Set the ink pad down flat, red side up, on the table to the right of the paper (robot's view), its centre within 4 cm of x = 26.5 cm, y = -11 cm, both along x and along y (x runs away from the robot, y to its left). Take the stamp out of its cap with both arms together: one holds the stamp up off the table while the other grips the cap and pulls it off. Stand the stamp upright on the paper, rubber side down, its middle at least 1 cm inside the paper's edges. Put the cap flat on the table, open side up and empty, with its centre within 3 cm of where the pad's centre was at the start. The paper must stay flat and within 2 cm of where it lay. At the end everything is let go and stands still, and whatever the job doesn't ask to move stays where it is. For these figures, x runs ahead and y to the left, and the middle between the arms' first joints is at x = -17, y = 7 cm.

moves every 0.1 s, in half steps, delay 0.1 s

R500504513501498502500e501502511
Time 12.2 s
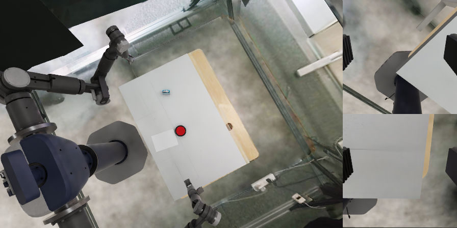C584 R528822178501600499547499411076e502775113 L431813360493600497593505463075e404788322

R498518553505490504500e502510538 L496500500
R494532605508480507500e503514575 L496500500
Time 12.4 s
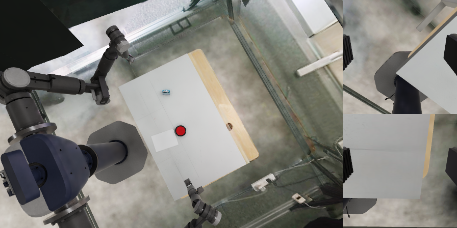C584 R528822180500600500549499413076e502775115 L431813360494600497593505463075e404788322

R484540646509470509500e501514610
R472544675509460509500e497508637
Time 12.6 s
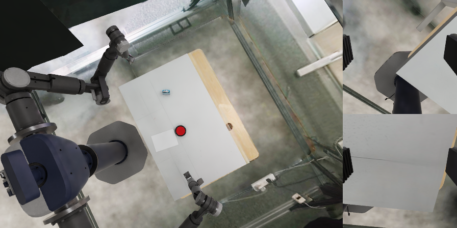C584 R528826192498600502557503418076e502776124 L431813360494600497593505463075e404788322

R456546692505454506500e490498652
R445542692503452501500e480486660
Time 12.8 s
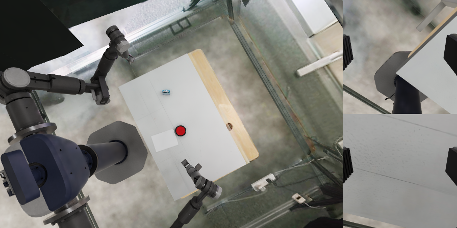C584 R526831210495600504569507428076e502776138 L431813360494600497593505463075e404788322

R436534683501450497500e469478656
R433528661497450495500e463470644
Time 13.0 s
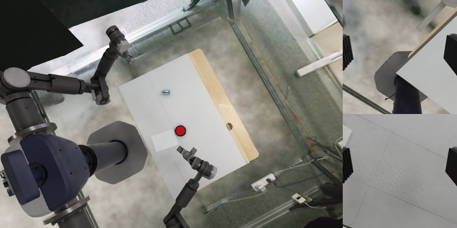C584 R521835230495600504581506442076e500775154 L431813360493600497593505463075e404788322

R441522628496456493500e463468619
R451514596496468493500e466474590
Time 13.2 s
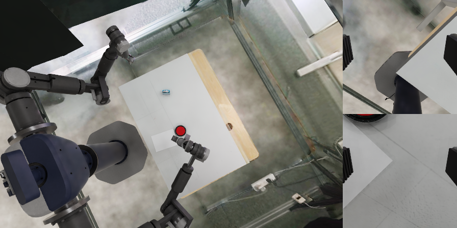C584 R515838245497600502591503458076e496772168 L431813360493600497593505463075e404788322

R466508556497482495500e476484553
R483504524500492500500e489494522
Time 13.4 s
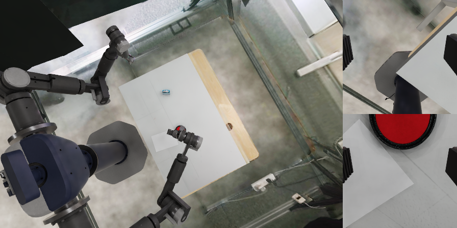C584 R511839254500600500595500468076e493769176 L431813360493600497593505463075e404788322

R495504507
R498504501
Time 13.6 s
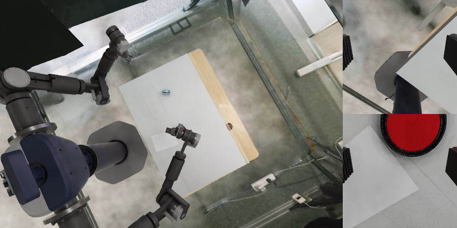C584 R510839255500600500596500471076e492768178 L431813360493600497593505463075e404788322

R498504501
R498504501
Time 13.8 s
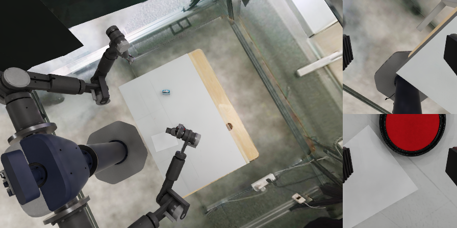C584 R510839255500600500596500470076e492768178 L431813360493600497593505463075e404788322

R498504501
R498504501
R498506501
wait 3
L517504498502510499500e501500497
L562516490505534493500e502502487
L617530470510564488500e504506473
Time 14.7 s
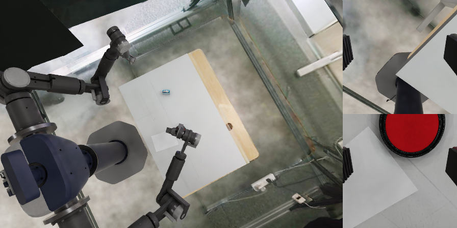C584 R510839255500600500596500470076e492768178 L435813360495600499590504457075e404788321

L656542436512586485500e506506463
L674548397510598481500e505508457
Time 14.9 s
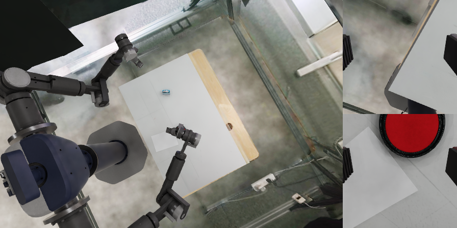C584 R510839255500600500596500470076e492768178 L450817356501600504575502433075e404789318

L670550363509598482500e505506454
L645546350505586484500e505504457
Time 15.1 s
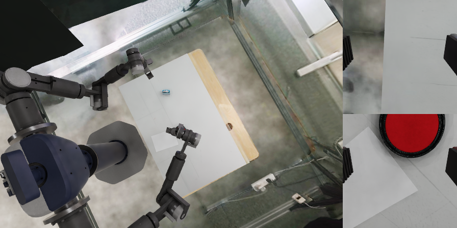C584 R510839255500600500596500470076e492768178 L470822344511599506544500410075e405789314

L606536363502568486500e504502464
L559522410500540491500e502502478
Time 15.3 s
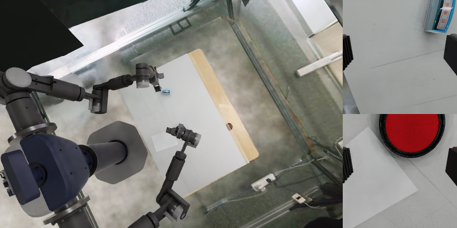C584 R510839255500600500596500470076e492768178 L484826329519598503515500401075e405790310

L519508463501514497500e500500491
L503502492
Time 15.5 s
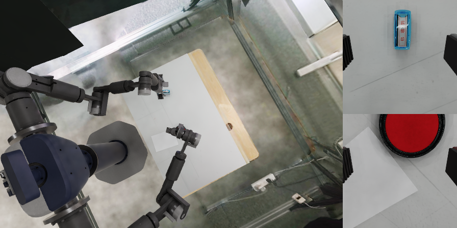C584 R510839255500600500596500470076e492768178 L489828321522598501504500400075e405790308

hold
hold
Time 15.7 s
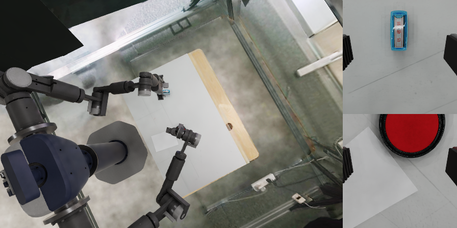C584 R510839255500600500596500470076e492768178 L489828320522598501503500400075e405790308

hold
R504510498 L502510499500500500469
R510520497 L503518501500500500469
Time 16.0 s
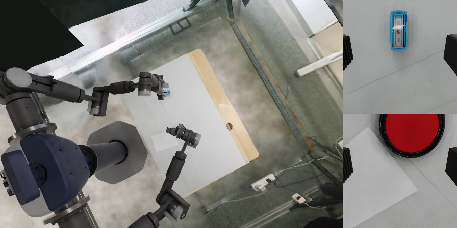C584 R510840256500600500595500470076e492768178 L490828320522598501503500400071e405790308

R507516496 L498514501500500500478e492506536
R507516496 L500514500e489506549
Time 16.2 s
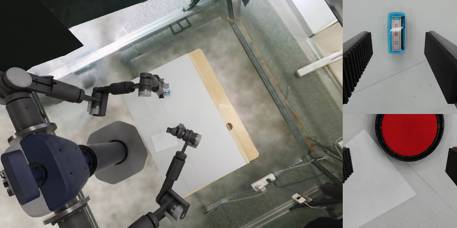C584 R511841256500600500596500470076e492769178 L490830319522598500503499400043e404791309

R510522497 L501520511
R505516497 L499514507
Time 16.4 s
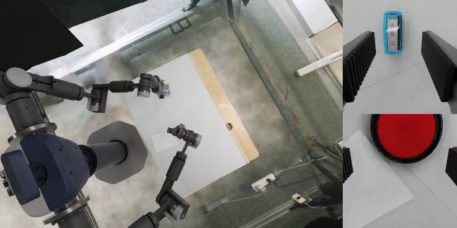C584 R512843255500600500596500470076e492769178 L490832319522597500503499400042e403792313

R503516496 L499514503e494500537
R504524498 L503518501e493498547
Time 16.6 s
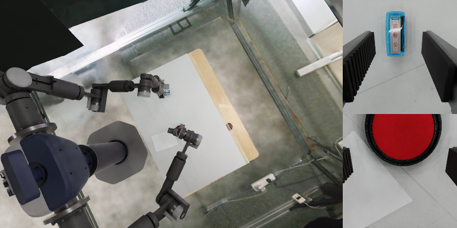C584 R512845255500600500595500470076e492769177 L490833319522598500503499400042e403792315

R502526499 L502520512
R500526500 L502520508
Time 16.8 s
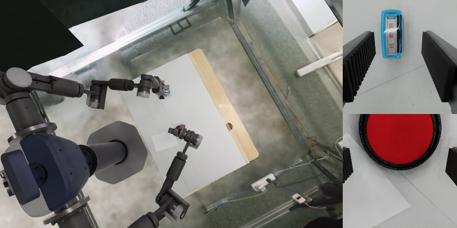C584 R513847255500600500595500470076e492770177 L491836319522598500503499400042e402792319

R503518510 L501522502e494496535
R504510520 L503520501e494494544
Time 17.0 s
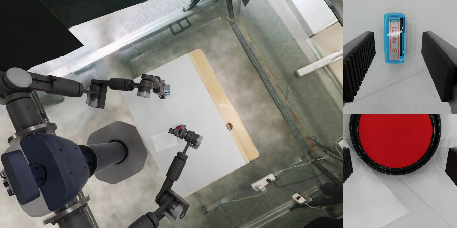C584 R514850255500600500595500470076e491770178 L491837319522597500503499400042e401792320

R504504525 L499522512
R506500524 L504518507
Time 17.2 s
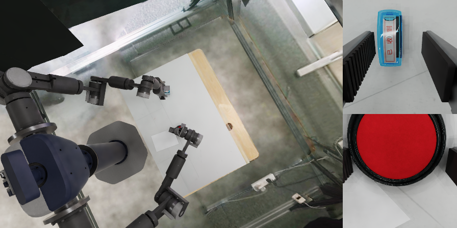C584 R514852257500600500595500470076e490770180 L491840319522598500503499400042e400792324

R503500514 L501512502e500492525
R499500503500502500460 L499504503501500502460e501492527
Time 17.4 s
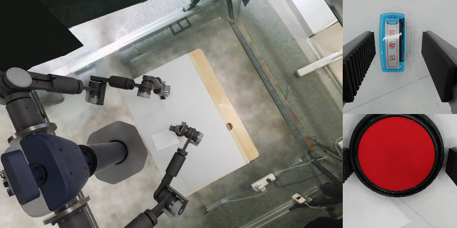C584 R515852259500600500595500470076e489768182 L492841319522598500503499400042e400792325

R498498501500500500460 L498500510503502501460
R501496502500500500460 L501498502500500500470
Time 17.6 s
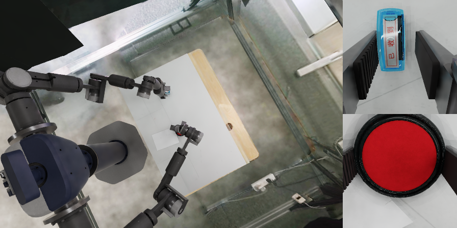C584 R515851260500600500595500470067e489767183 L491842319521598500502499400025e400792328

R500500500500500500460 L501500502500500500481
R500498500500500500460 L500500500500500500481
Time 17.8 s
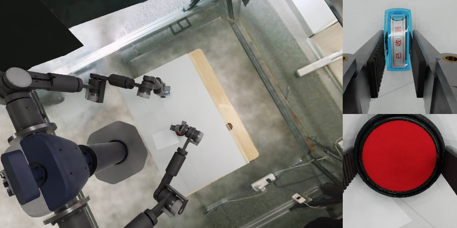C584 R515851260500600500595500470067e489767183 L492842319521598500502500400019e400791328

L500498500500500500481
R500476500 L500476500
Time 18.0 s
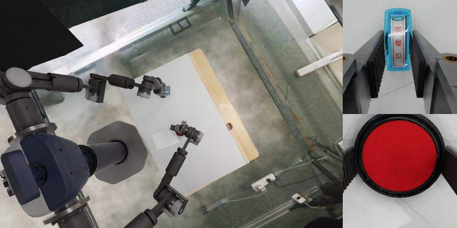C584 R515851260500600500595500470067e489767183 L492842319521598500502500400019e400791328

R500452500 L501450502
R503446501 L503444501
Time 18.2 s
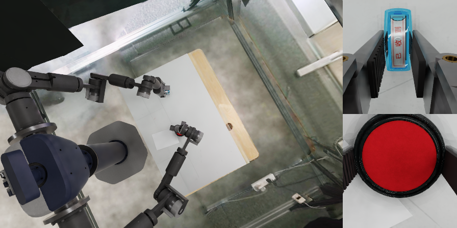C584 R514848259499600499595500470067e490767183 L491839320520598501502500400019e401790328

R503450501 L504448500e517470527
R503472501 L504470500e509478527
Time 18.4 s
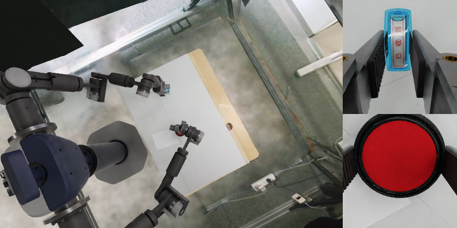C584 R514842259499600499596500470067e491765183 L491834319521598500502499400019e403788329

R503492501 L503490510
hold
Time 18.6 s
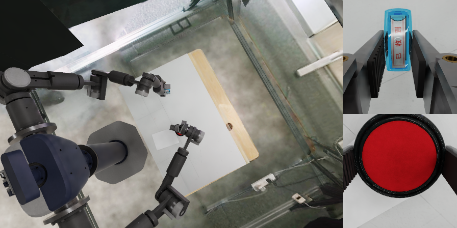C584 R514840260500600500596500471067e491764183 L492831319521598500502499400019e404786331

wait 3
R506496499501498497490e505500493
R517490493504492491490e521498471
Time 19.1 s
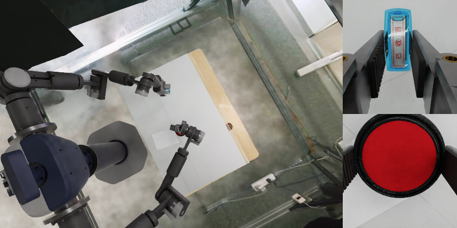C584 R515840260500600500596500471067e492764182 L492831319521598500502499400019e404786332

R524486481509482486490e541494440
R518492457508474485490e556488414
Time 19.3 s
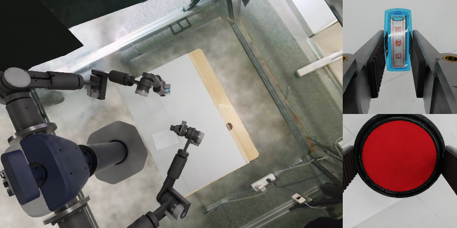C584 R516838259503600503597498475067e495763178 L492831319521598500502499400019e404786332

R498504427503468489490e561482398
R471522398497464495490e557476389
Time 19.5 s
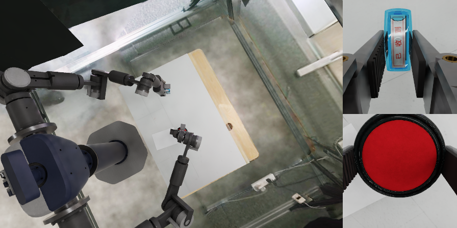C584 R515838255507600507599494486067e500762169 L492831319521598500502499400019e404786332

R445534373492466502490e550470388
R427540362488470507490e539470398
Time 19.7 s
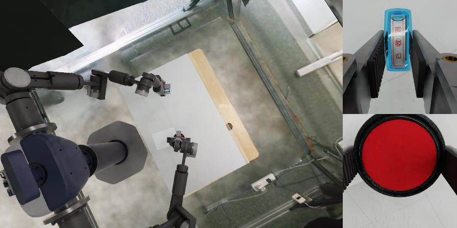C584 R510840244506600507600494499065e506760158 L492831319521598500502499400019e404786332

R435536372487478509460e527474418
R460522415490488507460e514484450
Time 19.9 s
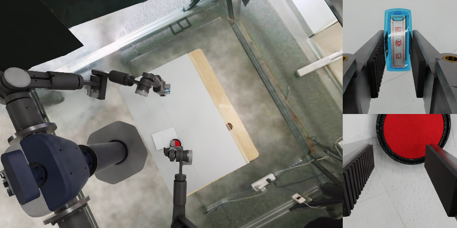C584 R502844230502600503599498510035e510757148 L492831319521598500502499400019e404786332

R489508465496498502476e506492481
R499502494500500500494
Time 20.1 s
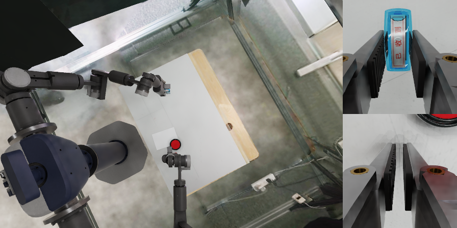C584 R499846222500600500599500513003e511755143 L492831319521598500502499400019e404786332

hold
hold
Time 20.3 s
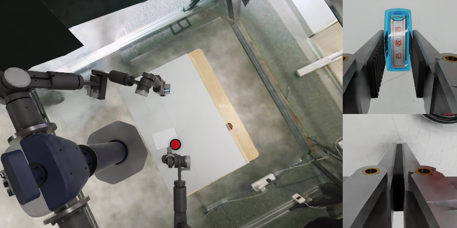C584 R498846222500600500599500513000e511755143 L492831319521598500502499400019e404786332

hold
R505494506500492500540
R514488513500484500540
R520482521500476500540
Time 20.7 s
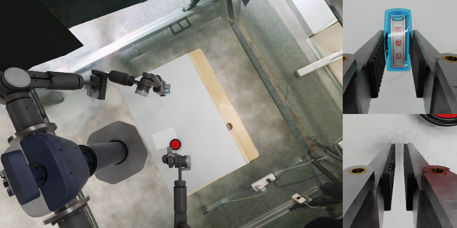C584 R499846223500600500598500517017e511754143 L492831319521598500502499400019e404786332

R526478527500468500540
R527476531500466500534
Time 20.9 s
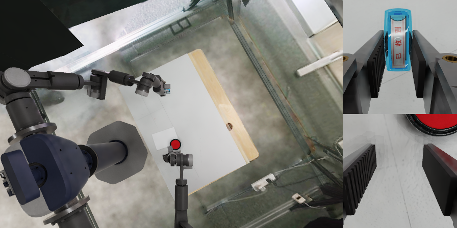C584 R502844225500600500596500528047e512753145 L492831319521598500502499400019e404786332

R527476531500468500522
R526476532499468498508
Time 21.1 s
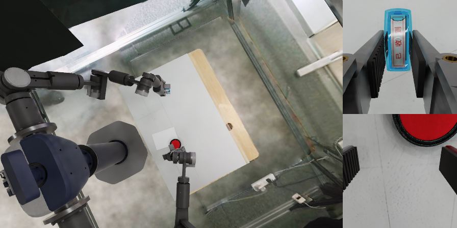C584 R504842228499600499591501541070e512751148 L492831319521598500502499400019e404786332

R525478530499470498500
R519482524502476499500
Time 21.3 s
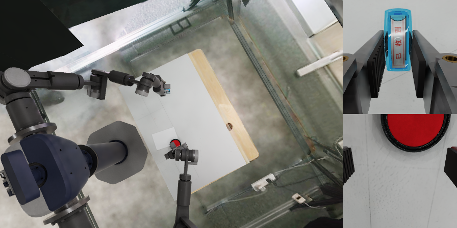C584 R507839231500600499585500552074e512749151 L492831319521598500502499400019e404786332

R513486516502484499500
R506494508500492500500
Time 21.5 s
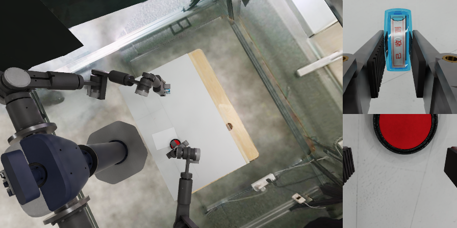C584 R509838233500600499581500559074e512747153 L492831319521598500502499400019e404786332

R502498504
hold
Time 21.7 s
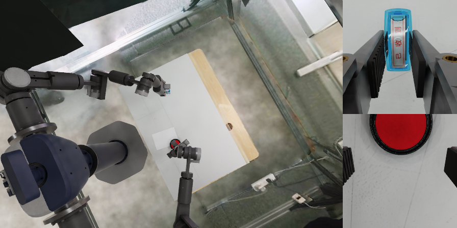C584 R510837234500600500579500561074e512747154 L492831319521598500502499400019e404786332

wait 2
R501512502500498500500
R501524502500496500500
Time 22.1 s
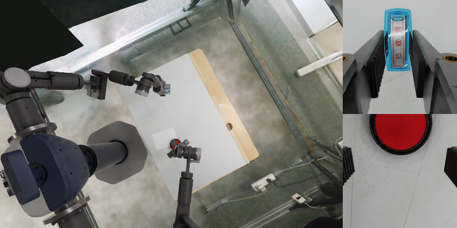C584 R510837234500600500579500561074e511747154 L492831319521598500502499400019e404786332

R500518500
R498520501500496500500
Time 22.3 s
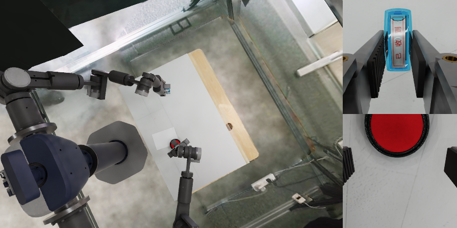C584 R510839235500600500578500562074e511748154 L492831319521598500502499400019e404786332

R499526503500492500500
R498520501
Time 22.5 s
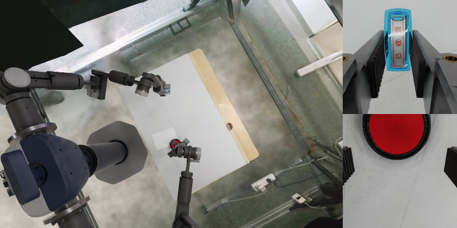C584 R510841235501600500577499564074e511749154 L492831319521598500502499400019e404786332

R498520501
R499524503500496500500
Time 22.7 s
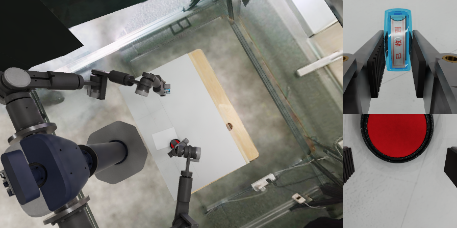C584 R510843235501600500576499565074e510750155 L492831319521598500502499400019e404786332

R497518499
R497518499
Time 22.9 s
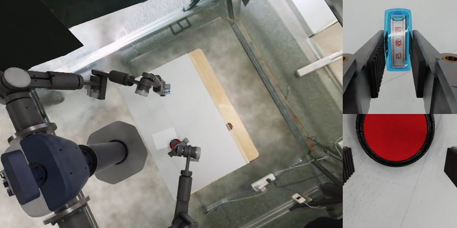C584 R510845235501600500575499566074e510751155 L492831319521598500502499400019e404786332

R498522501
R497516499
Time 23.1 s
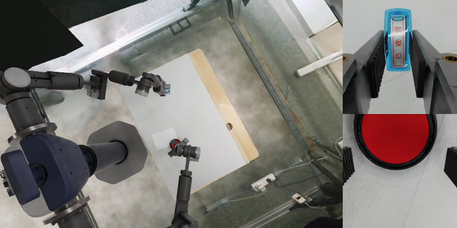C584 R510847235501600500575499566074e510752155 L492831319521598500502499400019e404786332

R494510505
R490510512
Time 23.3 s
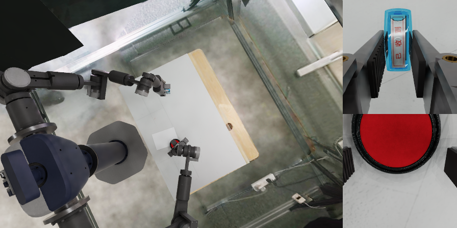C584 R510849236501600500575500566074e509753155 L492831319521598500502499400019e404786332

R489510510
R489506510
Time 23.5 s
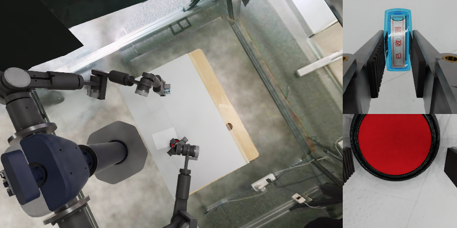C584 R509850237501600500575499566074e509753157 L492831319521598500502499400019e404786332

R489504510
R489502510
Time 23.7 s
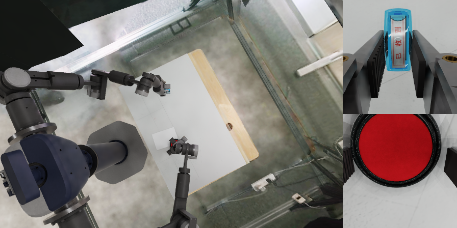C584 R508850238501600500575500566074e508754158 L492831319521598500502499400019e404786332

R491502509
R496502505500500500460
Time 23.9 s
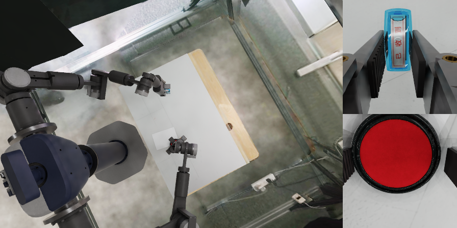C584 R507850239501600500575500566074e508754159 L492831319521598500502499400019e404786332

R498500501500500500460
R499500498500500500460
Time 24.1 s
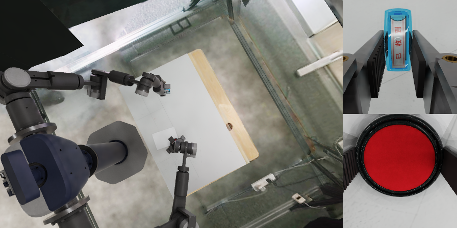C584 R507850239500600500575500567067e508754159 L492831319521598500502499400019e404786332

R499502498500500500460
R500500500500500500460
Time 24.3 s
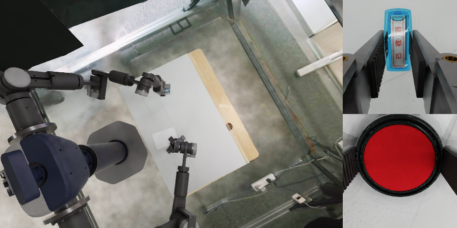C584 R507850239501600500575499566067e508754159 L492831319521598500502499400019e404786332

R500492500
R500484500
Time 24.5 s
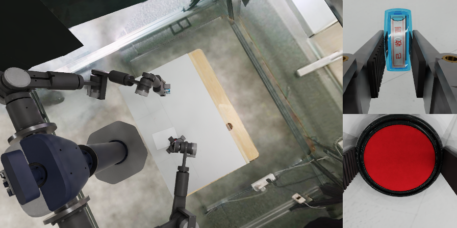C584 R507850239500600500575500567067e508754159 L492831319521598500502499400019e404786332

R500474500
R501470502
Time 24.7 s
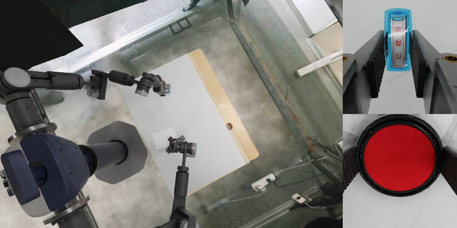C584 R506849239500600500574500567067e508753159 L492831319521598500502499400019e404786332

R503482501
R503494501
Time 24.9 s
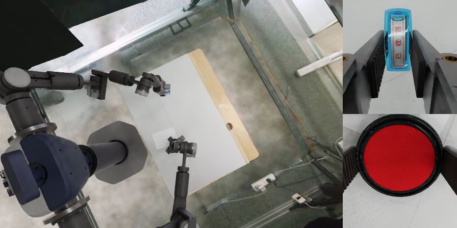C584 R506846239500600500574500567067e509752159 L492831319521598500502499400019e404786332

hold
hold
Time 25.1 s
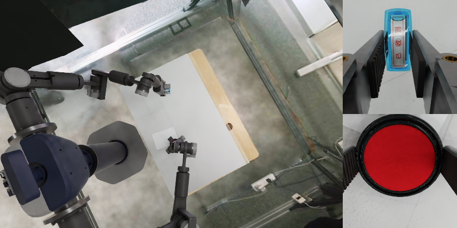C584 R506846239500600500574500567067e509752159 L492831319521598500502499400019e404786332

hold
R498500492500510500490
R493502483500518500490
R492502477500522500490
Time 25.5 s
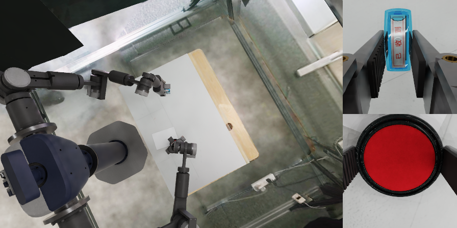C584 R506845238501600500578500563067e509752158 L492831319521598500502499400019e404786332

R493502474500526500490
R493502479498520501490
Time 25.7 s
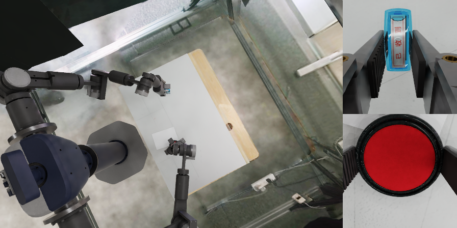C584 R505845236501600500584499555067e510752156 L492831319521598500502499400019e404786332

R492502477498522501490
R491502475500526500490
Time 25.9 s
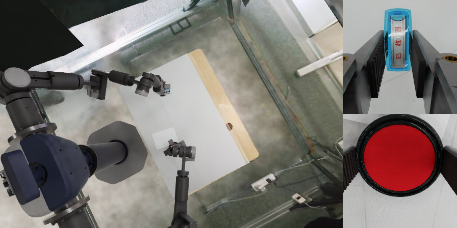C584 R504845234500600499588500547067e510752154 L492831319521598500502499400019e404786332

R492502477500522500490
R494502476500522500490
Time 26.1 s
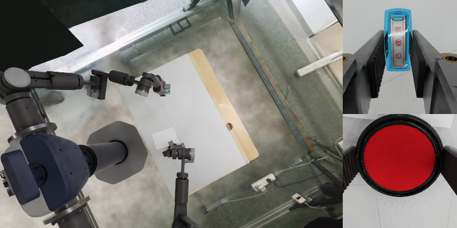C584 R503845231500600499592500539067e510753151 L492831319521598500502499400019e404786332

R493502474500526500490
R492502477500522500490
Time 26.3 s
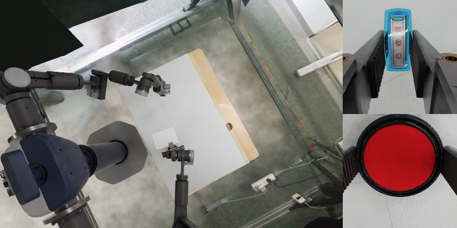C584 R503846229500600500596500530067e511753149 L492831319521598500502499400019e404786332

R493504479500520500490
R493504479500522500490
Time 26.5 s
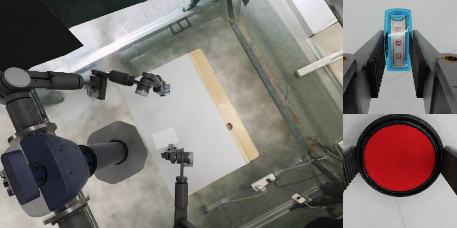C584 R502846226500600500598500521067e511754147 L492831319521598500502499400019e404786332

R495512487500512500490
R498522492
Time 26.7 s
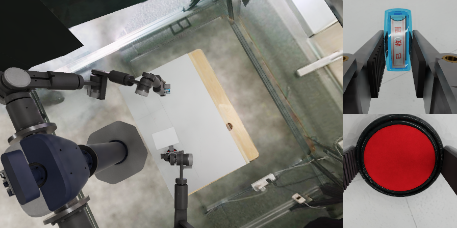C584 R501846225501600500599500514067e511754145 L492831319521598500502499400019e404786332

R498524496
R497520499
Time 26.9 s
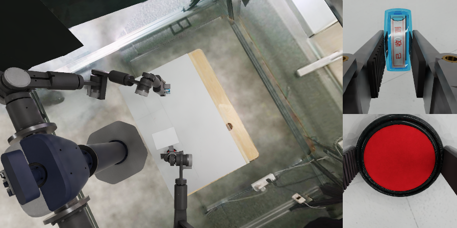C584 R501848224501600500599499513067e511756144 L492831319521598500502499400019e404786332

R497512499500500500514
R499504498500500500509
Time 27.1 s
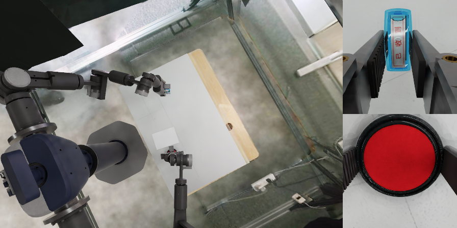C584 R501850224501600500599499513067e511756144 L492831319521598500502499400019e404786332

R500500500501500502508
R500500500501500502506
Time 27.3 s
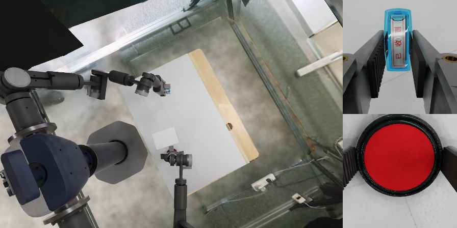C584 R501850224500600500599500513071e510757144 L492831319521598500502499400019e404786332

hold
hold
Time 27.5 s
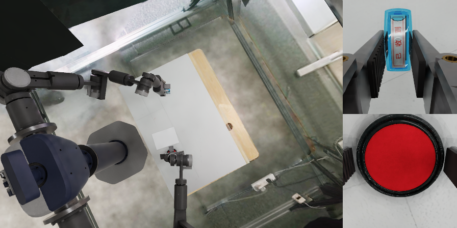C584 R501850224500600500599500513073e511757144 L492831319521598500502499400019e404786332

hold
R499480503
R499458503
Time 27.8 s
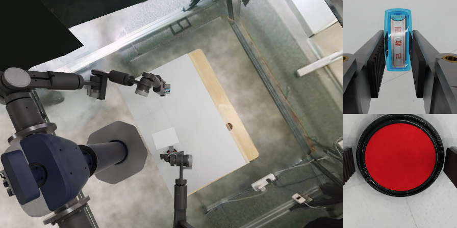C584 R501850224500600500599500514073e511756144 L492831319521598500502499400019e404786332

R499460519516500501500
R499468532530500502500
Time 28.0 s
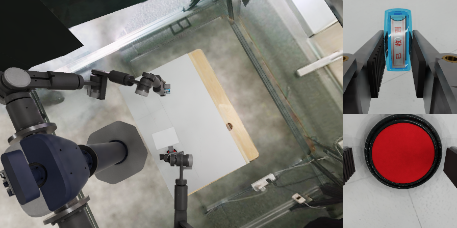C584 R500846225499600502599500514073e511755143 L492831319521598500502499400019e404786332

R500474530531502504500
R501476531531502504500
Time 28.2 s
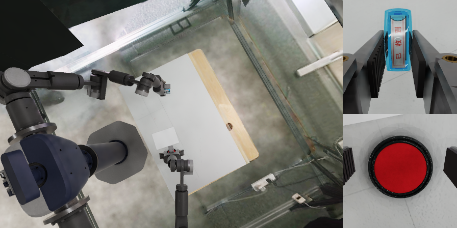C584 R500842229499599514599499514073e512755137 L492831319521598500502499400019e404786332

R498476530531500504500
R496476531532500506500
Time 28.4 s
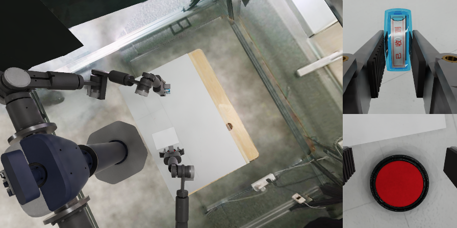C584 R500839233497596527599499513073e512756130 L492831319521598500502499400019e404786332

R496478531532502506500
R500478530533502503500
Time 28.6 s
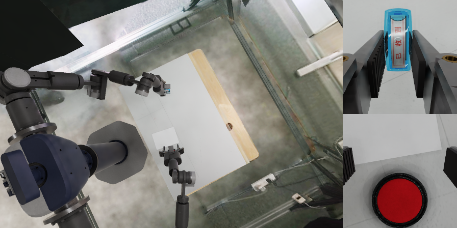C584 R499836238495592539599500514073e511758124 L492831319521598500502499400019e404786332

R497478529534500505500
R495478530532502506500
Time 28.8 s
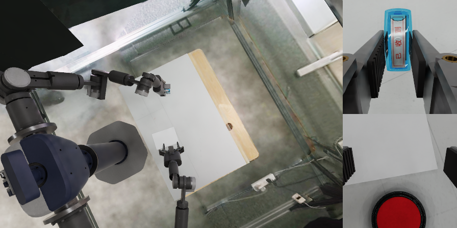C584 R499833242494586551599499514073e509760117 L492831319521598500502499400019e404786332

R497480529531502507500e485512454
R495480530532500506500e483514459
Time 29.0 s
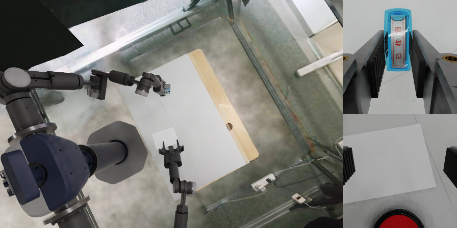C584 R498830246492578562599499514073e507762112 L492831319521598500502499400019e404786332

R497482529531502504500
R493482531531502507500
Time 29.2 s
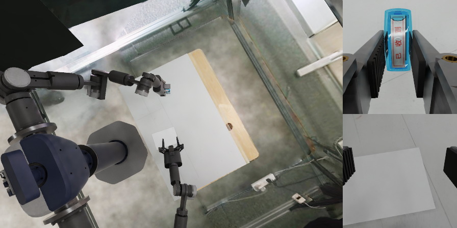C584 R498827250491569572599499514073e505764108 L492831319521598500502499400019e404786332

R494480532532500506500
R494482532532502506500
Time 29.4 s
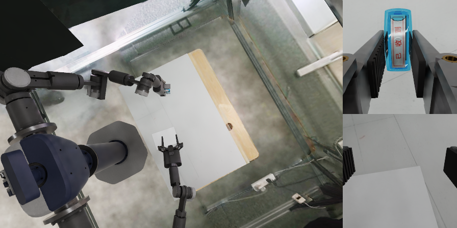C584 R497824254489559580599499514073e502768105 L492831319521598500502499400019e404786332

R493484531529502507500
R493482531529500507500
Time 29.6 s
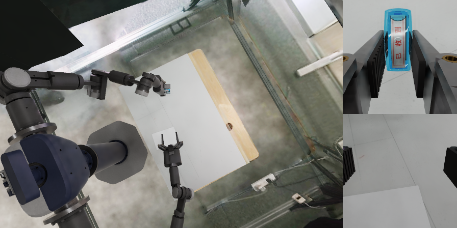C584 R497821258489549587599498514073e498774103 L492831319521598500502499400019e404786332

R494488523523502506500
R492496515514502506500
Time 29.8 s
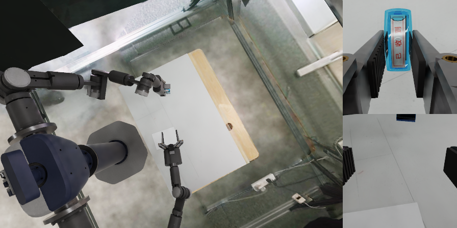C584 R497818261488539591599498514073e494780103 L492831319521598500502499400019e404786332

R493500508506500503500
hold
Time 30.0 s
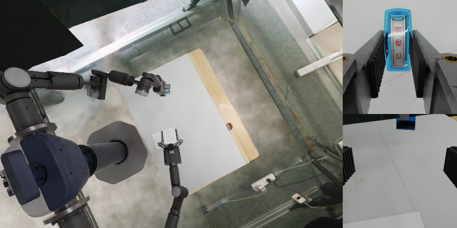C584 R496818262488535593599499513073e491784103 L492831319521598500502499400019e404786332

hold
hold
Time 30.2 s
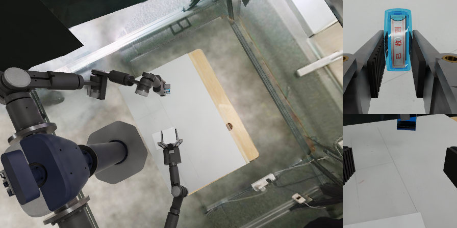C584 R496818263488535593599499513073e490784103 L492831319521598500502499400019e404786332

hold
L503494485e506496495
L513482443498498501490e522484482
L519468395496496502490e540470463
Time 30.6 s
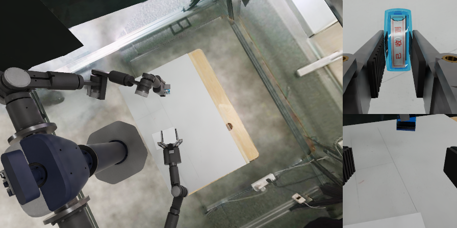C584 R496818263488535593599499513073e490784103 L492830317521598500503499400019e405785331

L522450357497496499490e552458448
L519442343499496498490e556448439
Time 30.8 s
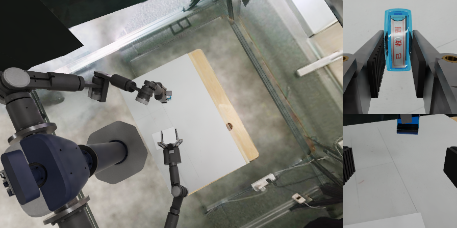C584 R496818263488535593599499513073e490784103 L494826305520598499506498400019e409782327

L511440345502496499490e556442434
L504444365504494498490e548442436
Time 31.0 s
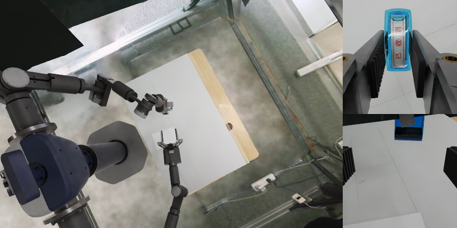C584 R496818263488535593599499513073e490784103 L495821288520598500509498400019e415776320

L499452394504496498490e536452447
L498470436e521470466
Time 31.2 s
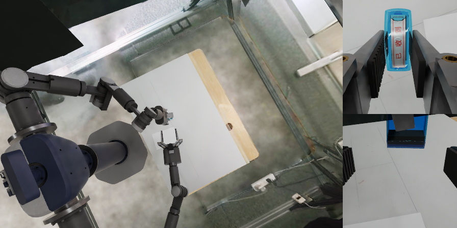C584 R496818263488535593599499513073e490784103 L495815275520598501512499401019e419771314

L500486475e509488486
L502496495
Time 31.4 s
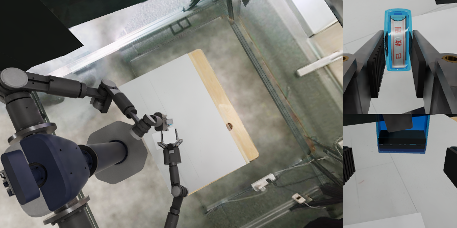C584 R496818263488535593599499513073e490784103 L495813269521598501512499401019e421768311

hold
hold
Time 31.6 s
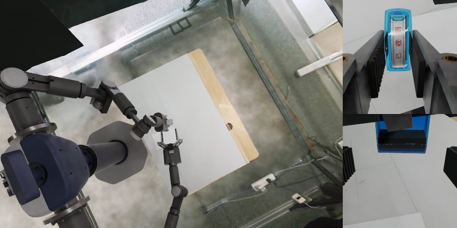C584 R496818263488535593599499513073e490784103 L495812269521598502511499401019e421768311

hold
R500504509500500500495
R500508518500500500495
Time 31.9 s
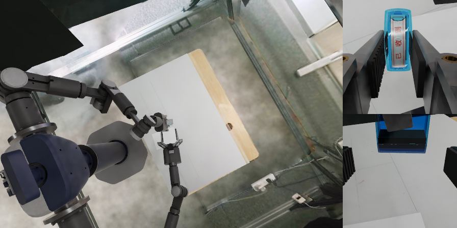C584 R496818263488535593599499513073e490785104 L495812269521598502512499401019e421768311

R498510522500500500495
R498510522502500499495
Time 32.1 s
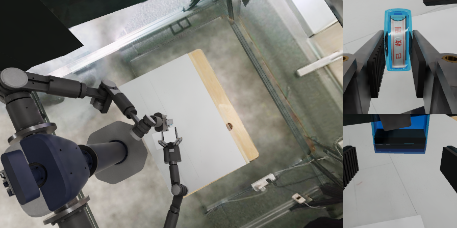C584 R496819265488535593599500513068e490786106 L495812269521598502512499401019e421768311

R498506514500500500495
R498504513501500502495
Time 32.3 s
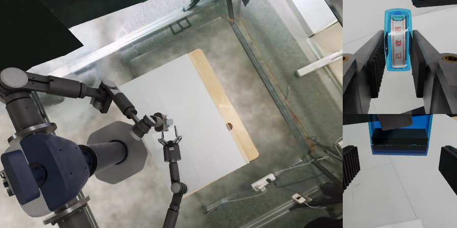C584 R496820267488535593599499513065e490787108 L495812269521598502512499401019e421768311

R498506514
R498504514
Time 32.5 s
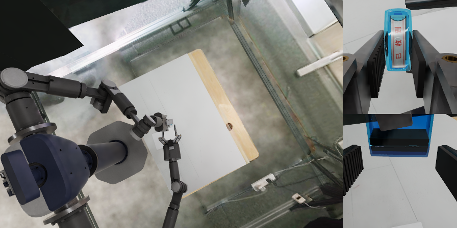C584 R496821268488534593599499513062e490787109 L495812269521598502512499401019e421768311

R499504507500500500495
R499500503500500500495
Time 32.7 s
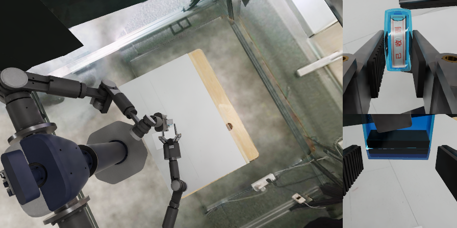C584 R496821269488534593599500513061e489788110 L495812269521598502512499401019e421768311

R500500500500500500495
R500500500500500500495
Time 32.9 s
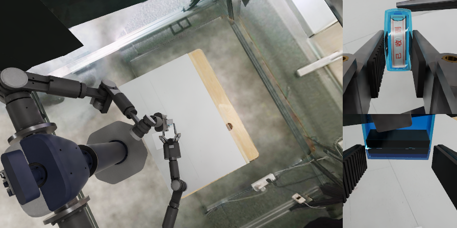C584 R496821269488534593599499513057e489788110 L495812269521598502512499401019e421768311

R500500500500500500495
R500500500500500500495
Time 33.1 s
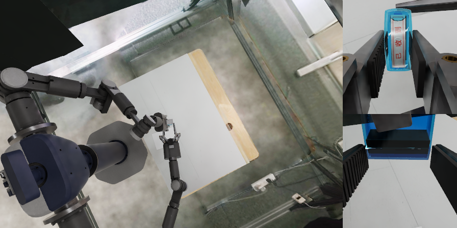C584 R496821269488534593599499513053e489788110 L495812269521598502512499401019e421768311

R500500500500500500495
R500500500500500500495
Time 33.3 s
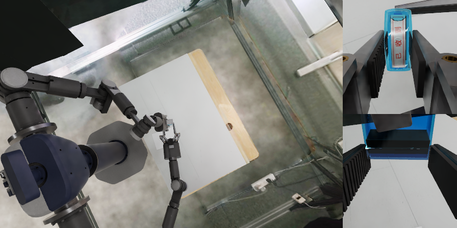C584 R496821269488534593599499513050e489788110 L495812269521598502512499401019e421768311

R500500500500500500495
R500500500500500500495
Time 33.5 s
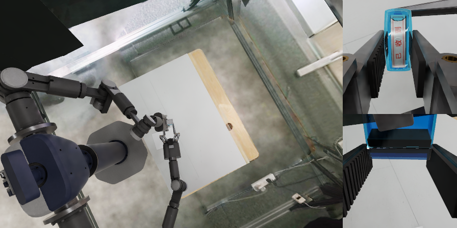C584 R495821269488534593599499513048e489788110 L495812269521598502512499401019e421768311

R500500500500500500495
R500504500500500500507
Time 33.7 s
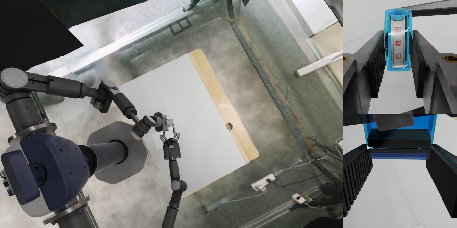C584 R495821269488534593599499513048e489788110 L495812269521598502512499401019e421768311

R500510500
R500512500
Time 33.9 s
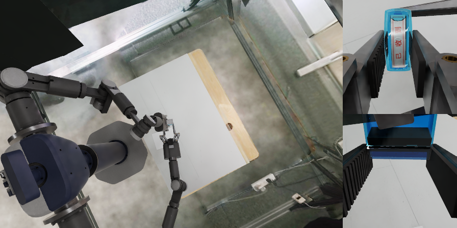C584 R495822269488534593599499513048e489789110 L495812269521598502512499401019e421768311

R500512500
R500510500
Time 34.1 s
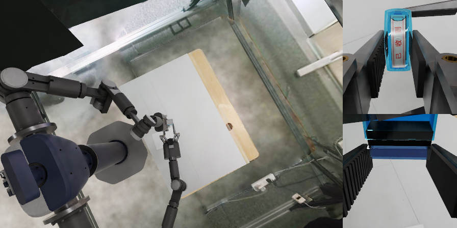C584 R495823269488534593599499513048e488789110 L495812269521598502512499401019e421768311

R500506500
R500506500
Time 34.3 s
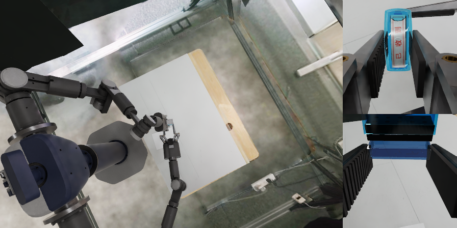C584 R495824269488534593599499513048e488790111 L495812269521598502512499401019e421768311

R500508500
R500508500
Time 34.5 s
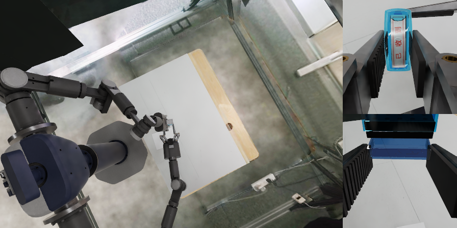C584 R495825269488534593599499513048e487790111 L495812269521598502512499401019e421768311

R500506500
R498504501
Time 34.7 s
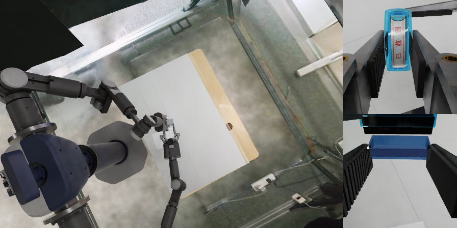C584 R496826269488534593599499513048e487791111 L495812269521598502512499401019e421768311

R498504501
R500504500
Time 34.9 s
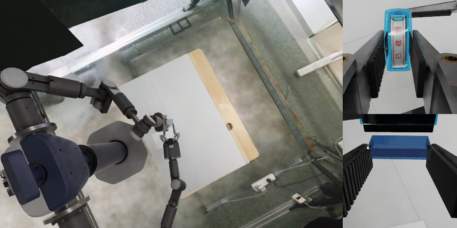C584 R496826270488534593599499513048e487791111 L495812269521598502512499401019e421768311

R500504500
R500504500
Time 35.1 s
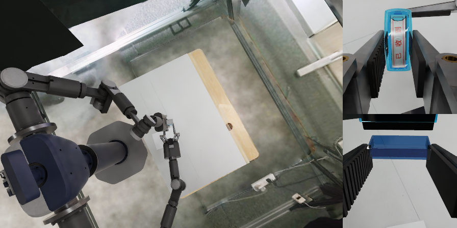C584 R496826270488534593599499513048e486791111 L495812269521598502512499401019e421768311

R500506500
R500506500
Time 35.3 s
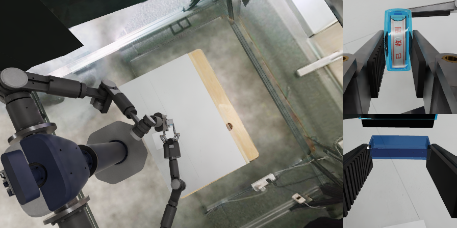C584 R496827270488534593599499513048e486792111 L495812269521598502512499401019e421768311

R499506498
R497504499
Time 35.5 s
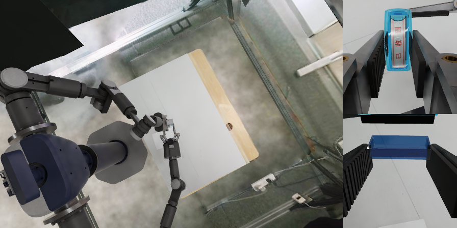C584 R496828270488534593599499513048e486792111 L495812269521598502512499401019e421768311

R500504500
R500504500
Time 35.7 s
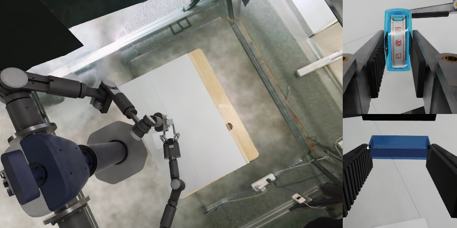C584 R496828269488534593599499513048e485792111 L495812269521598502512499401019e421768311

hold
hold
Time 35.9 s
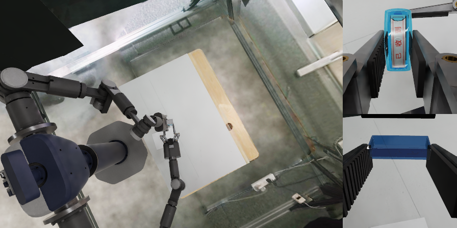C584 R496828269488534593599499513048e485792111 L495812269521598502512499401019e421768311

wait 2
R510504497495500498500 L495508491
R520510494490500498500 L491514482500504500490
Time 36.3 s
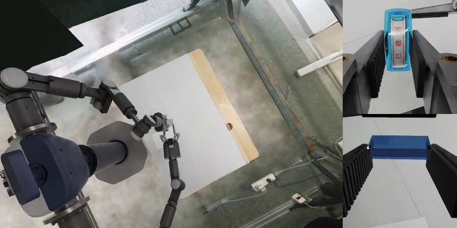C584 R496829269488535593599500513048e486792111 L495813269521598502512499401019e421768311

R523508492490500498500 L488516481502506499490
R518504495495500498500 L491514487500504500490
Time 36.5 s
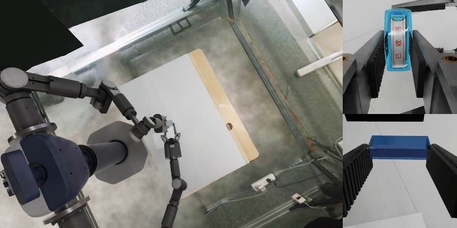C584 R497830269488538592599500513048e488790112 L494814267521598502510500401019e421769311

R516504496494498497500 L492514484500506500490e499498512
R517508493490500498500 L491516482e501498511
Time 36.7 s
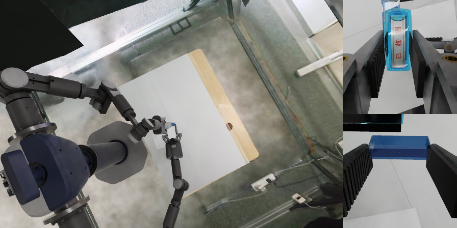C584 R499830268488540591599500513048e490788112 L493816265521598501508499400019e421770311

R521506493488500499500 L491518487500506500490
R518506495490500498500 L489516483500506500490
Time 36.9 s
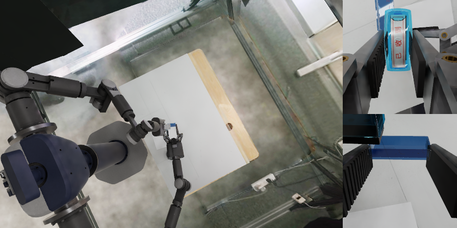C584 R501832268488544589599500513048e492786113 L492817263521598501506499400019e421770311

R519506497488500495500 L489516483501504502490
R517510493485500497500 L490518481500506500490
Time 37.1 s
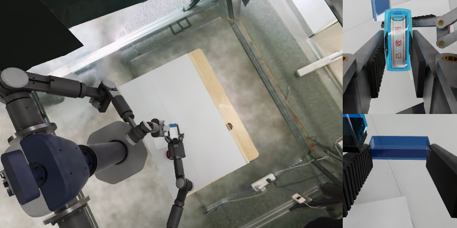C584 R502833267489548587599500513048e495783114 L491819262521598501504500400019e420770311

R520506494483498498500 L490518481500506500490
R519506497485498497500 L488518481
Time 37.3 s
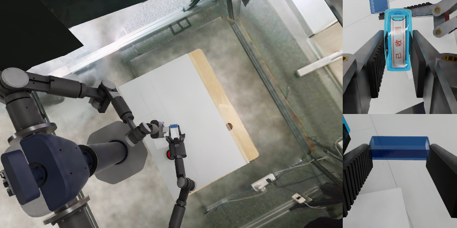C584 R504834266489554584599501513048e498779115 L490821260521598500502500400019e420772311

R520504499486500496500 L489516483500506500490
R518506495484500495500 L488518481500508500490
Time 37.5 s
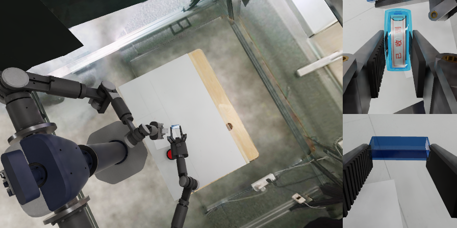C584 R507836265489559580599500513048e501776117 L489822258521598500501500400019e419773310

R518506495482500496500 L488518481
R517506498485500497500 L491516482500504500490
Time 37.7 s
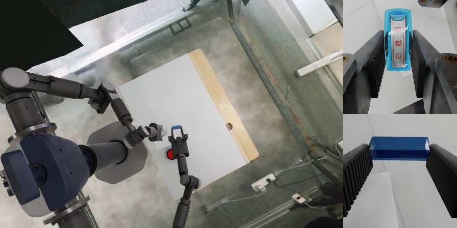C584 R508837264490564576599500513048e503773119 L488824256521598500498500400019e419774309

R517506498485498497500 L491518482500506500490
R516508496483498498500 L490522485500506500490e487522484
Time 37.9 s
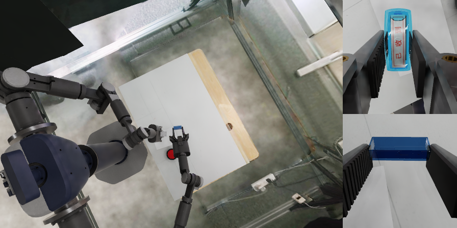C584 R510838263491569572599500513048e505770122 L487826254521598499497500400019e418775309

R520506499485500497500 L490522485500506500490e486522482
R518504500487500498500 L488522481498506501490
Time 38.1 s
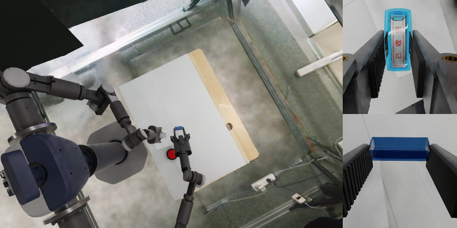C584 R512839263491573567599500513048e507768125 L486828253521598499494500400019e417777308

R515504499486500498500 L493522486498506501490
R514508497485500497500 L494526489501506502490
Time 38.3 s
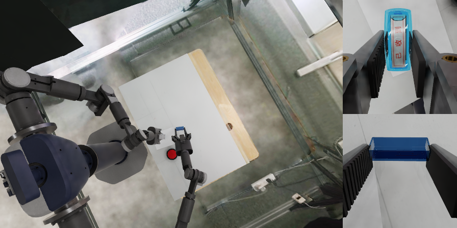C584 R514840262492577563599500513047e508766128 L485830251521598498492499400019e416778307

R515506499485500497500 L494528492
R512506498487500498500 L494524492500504500490
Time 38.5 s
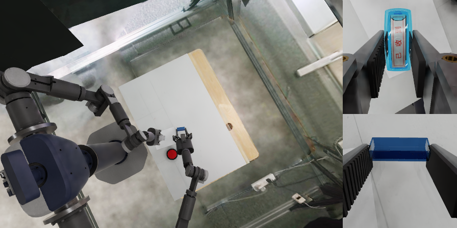C584 R515842261492581558599500513047e509764132 L485833249521598497490499401019e415779306

R512504501490500498500 L494524492500506500490e485522488
R509508500490500498500 L495528496e483524484
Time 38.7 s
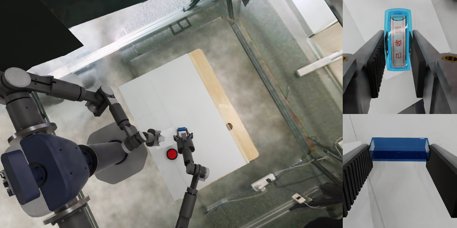C584 R516842261493584555599500513047e509762135 L484835249521598497488500401019e414781306

R507508501493500499500 L494530492498504501490
R503514501 L495526496
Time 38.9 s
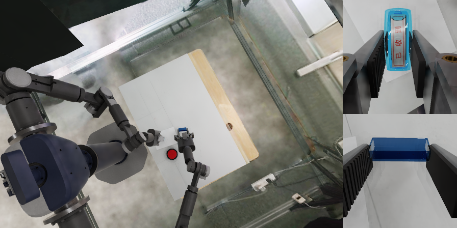C584 R518844261493585552599500513047e510761137 L484838248521598497487500401019e413783305

R501520502 L497526499
R499520498 L498524501e486516487
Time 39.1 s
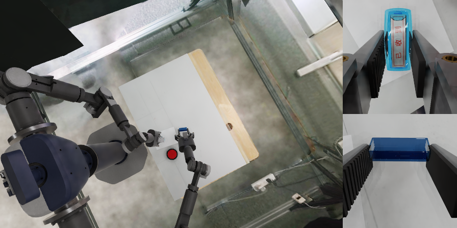C584 R518845261494586551599500512047e509761138 L484840247521598496485499401019e412784304

R499518498 L498520501e488516486
R499510498500500500517 L496514497499498503526
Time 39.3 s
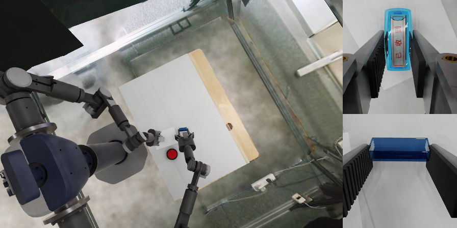C584 R518846261494586551599500512047e509762138 L484843248521598497485500401019e410786304

R499504498500500500517 L497504499501500502526
R500500500500500500513 L500500500500500500522
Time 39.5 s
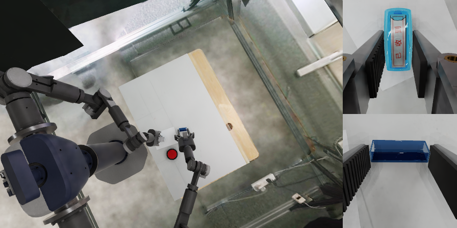C584 R518847261494586551599500512056e509763138 L483844248521598497486500401029e410786303

L500500500500500500506
hold
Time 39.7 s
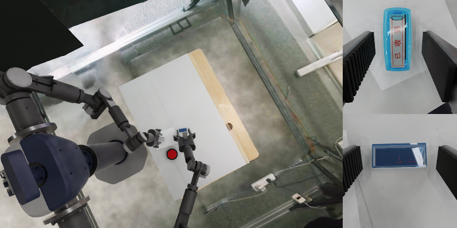C584 R518847261494586551599500512063e509763138 L483844248521598497486500401042e410786303

hold
hold
R501478493500500500512 L496476500500500500532
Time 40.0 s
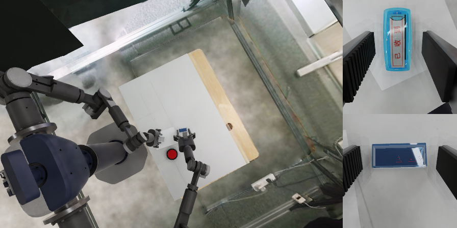C584 R518847261494586551599500512063e509763138 L483844248521598497486500401042e410786303

R502454486500500500512 L491454500500500500532
R507434469499498498509 L491432500499500498522
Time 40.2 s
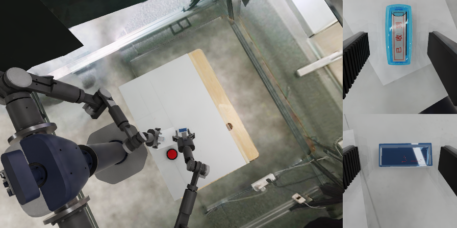C584 R517845260493586551599500513069e509761137 L482841248520598497486500401060e411785304

R511420456 L488416502499500498506
R514432461 L489430501
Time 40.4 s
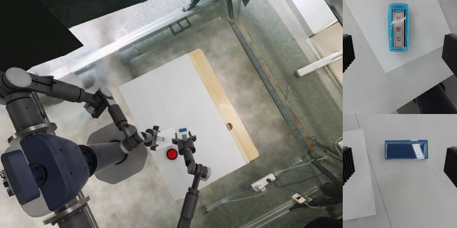C584 R517838256493586550599500514074e511758134 L480834248520598497486500401073e413783305

R511452469 L494448501
R507476483 L498472501
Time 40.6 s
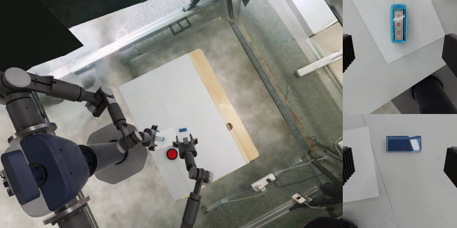C584 R518832252493586550599500514074e512754130 L479827249520598497486500401073e415780306

R504494495 L503492501
hold
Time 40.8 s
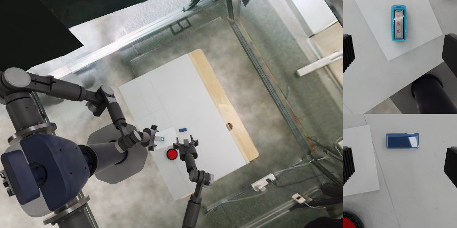C584 R519830251493586550599500514074e513753128 L479825249521598497486500401073e416779306

hold
hold
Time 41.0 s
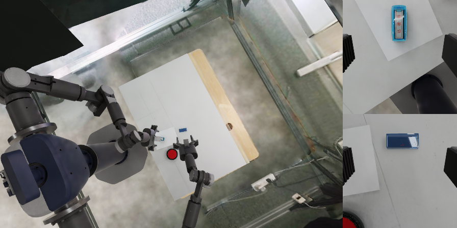C584 R519830251493586550599500514074e513753128 L479825249521598497486500401073e416779306

hold
hold
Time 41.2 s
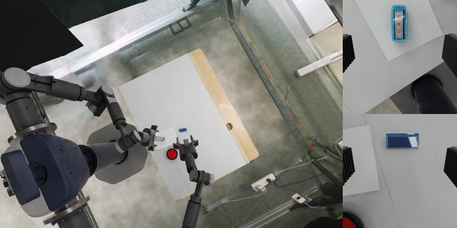C584 R519830251493586550599500514074e513753128 L479825249521598497486500401073e416779306

hold
hold
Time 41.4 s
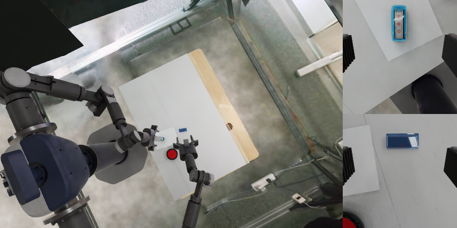C584 R519830251493586550599500514074e513753128 L479825249521598497486500401073e416779306

hold
hold
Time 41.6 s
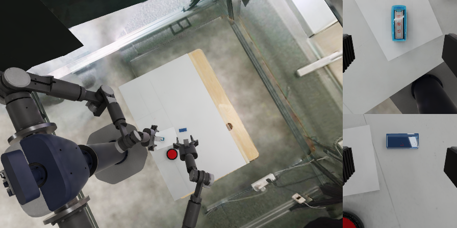C584 R519830251493586550599500514074e513753128 L479825249521598497486500401073e416779306

hold
hold
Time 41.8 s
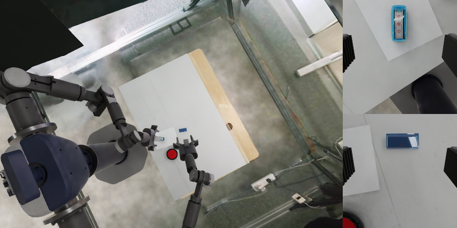C584 R519830251493586550599500514074e513753128 L479825249521598497486500401073e416779306

hold
hold
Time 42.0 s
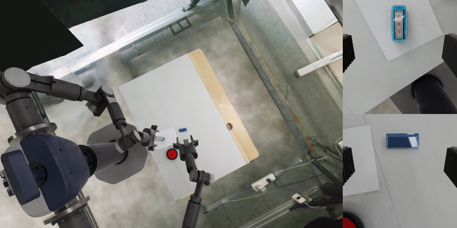C584 R519830251493586550599500514074e513753128 L479825249521598497486500401073e416779306

done
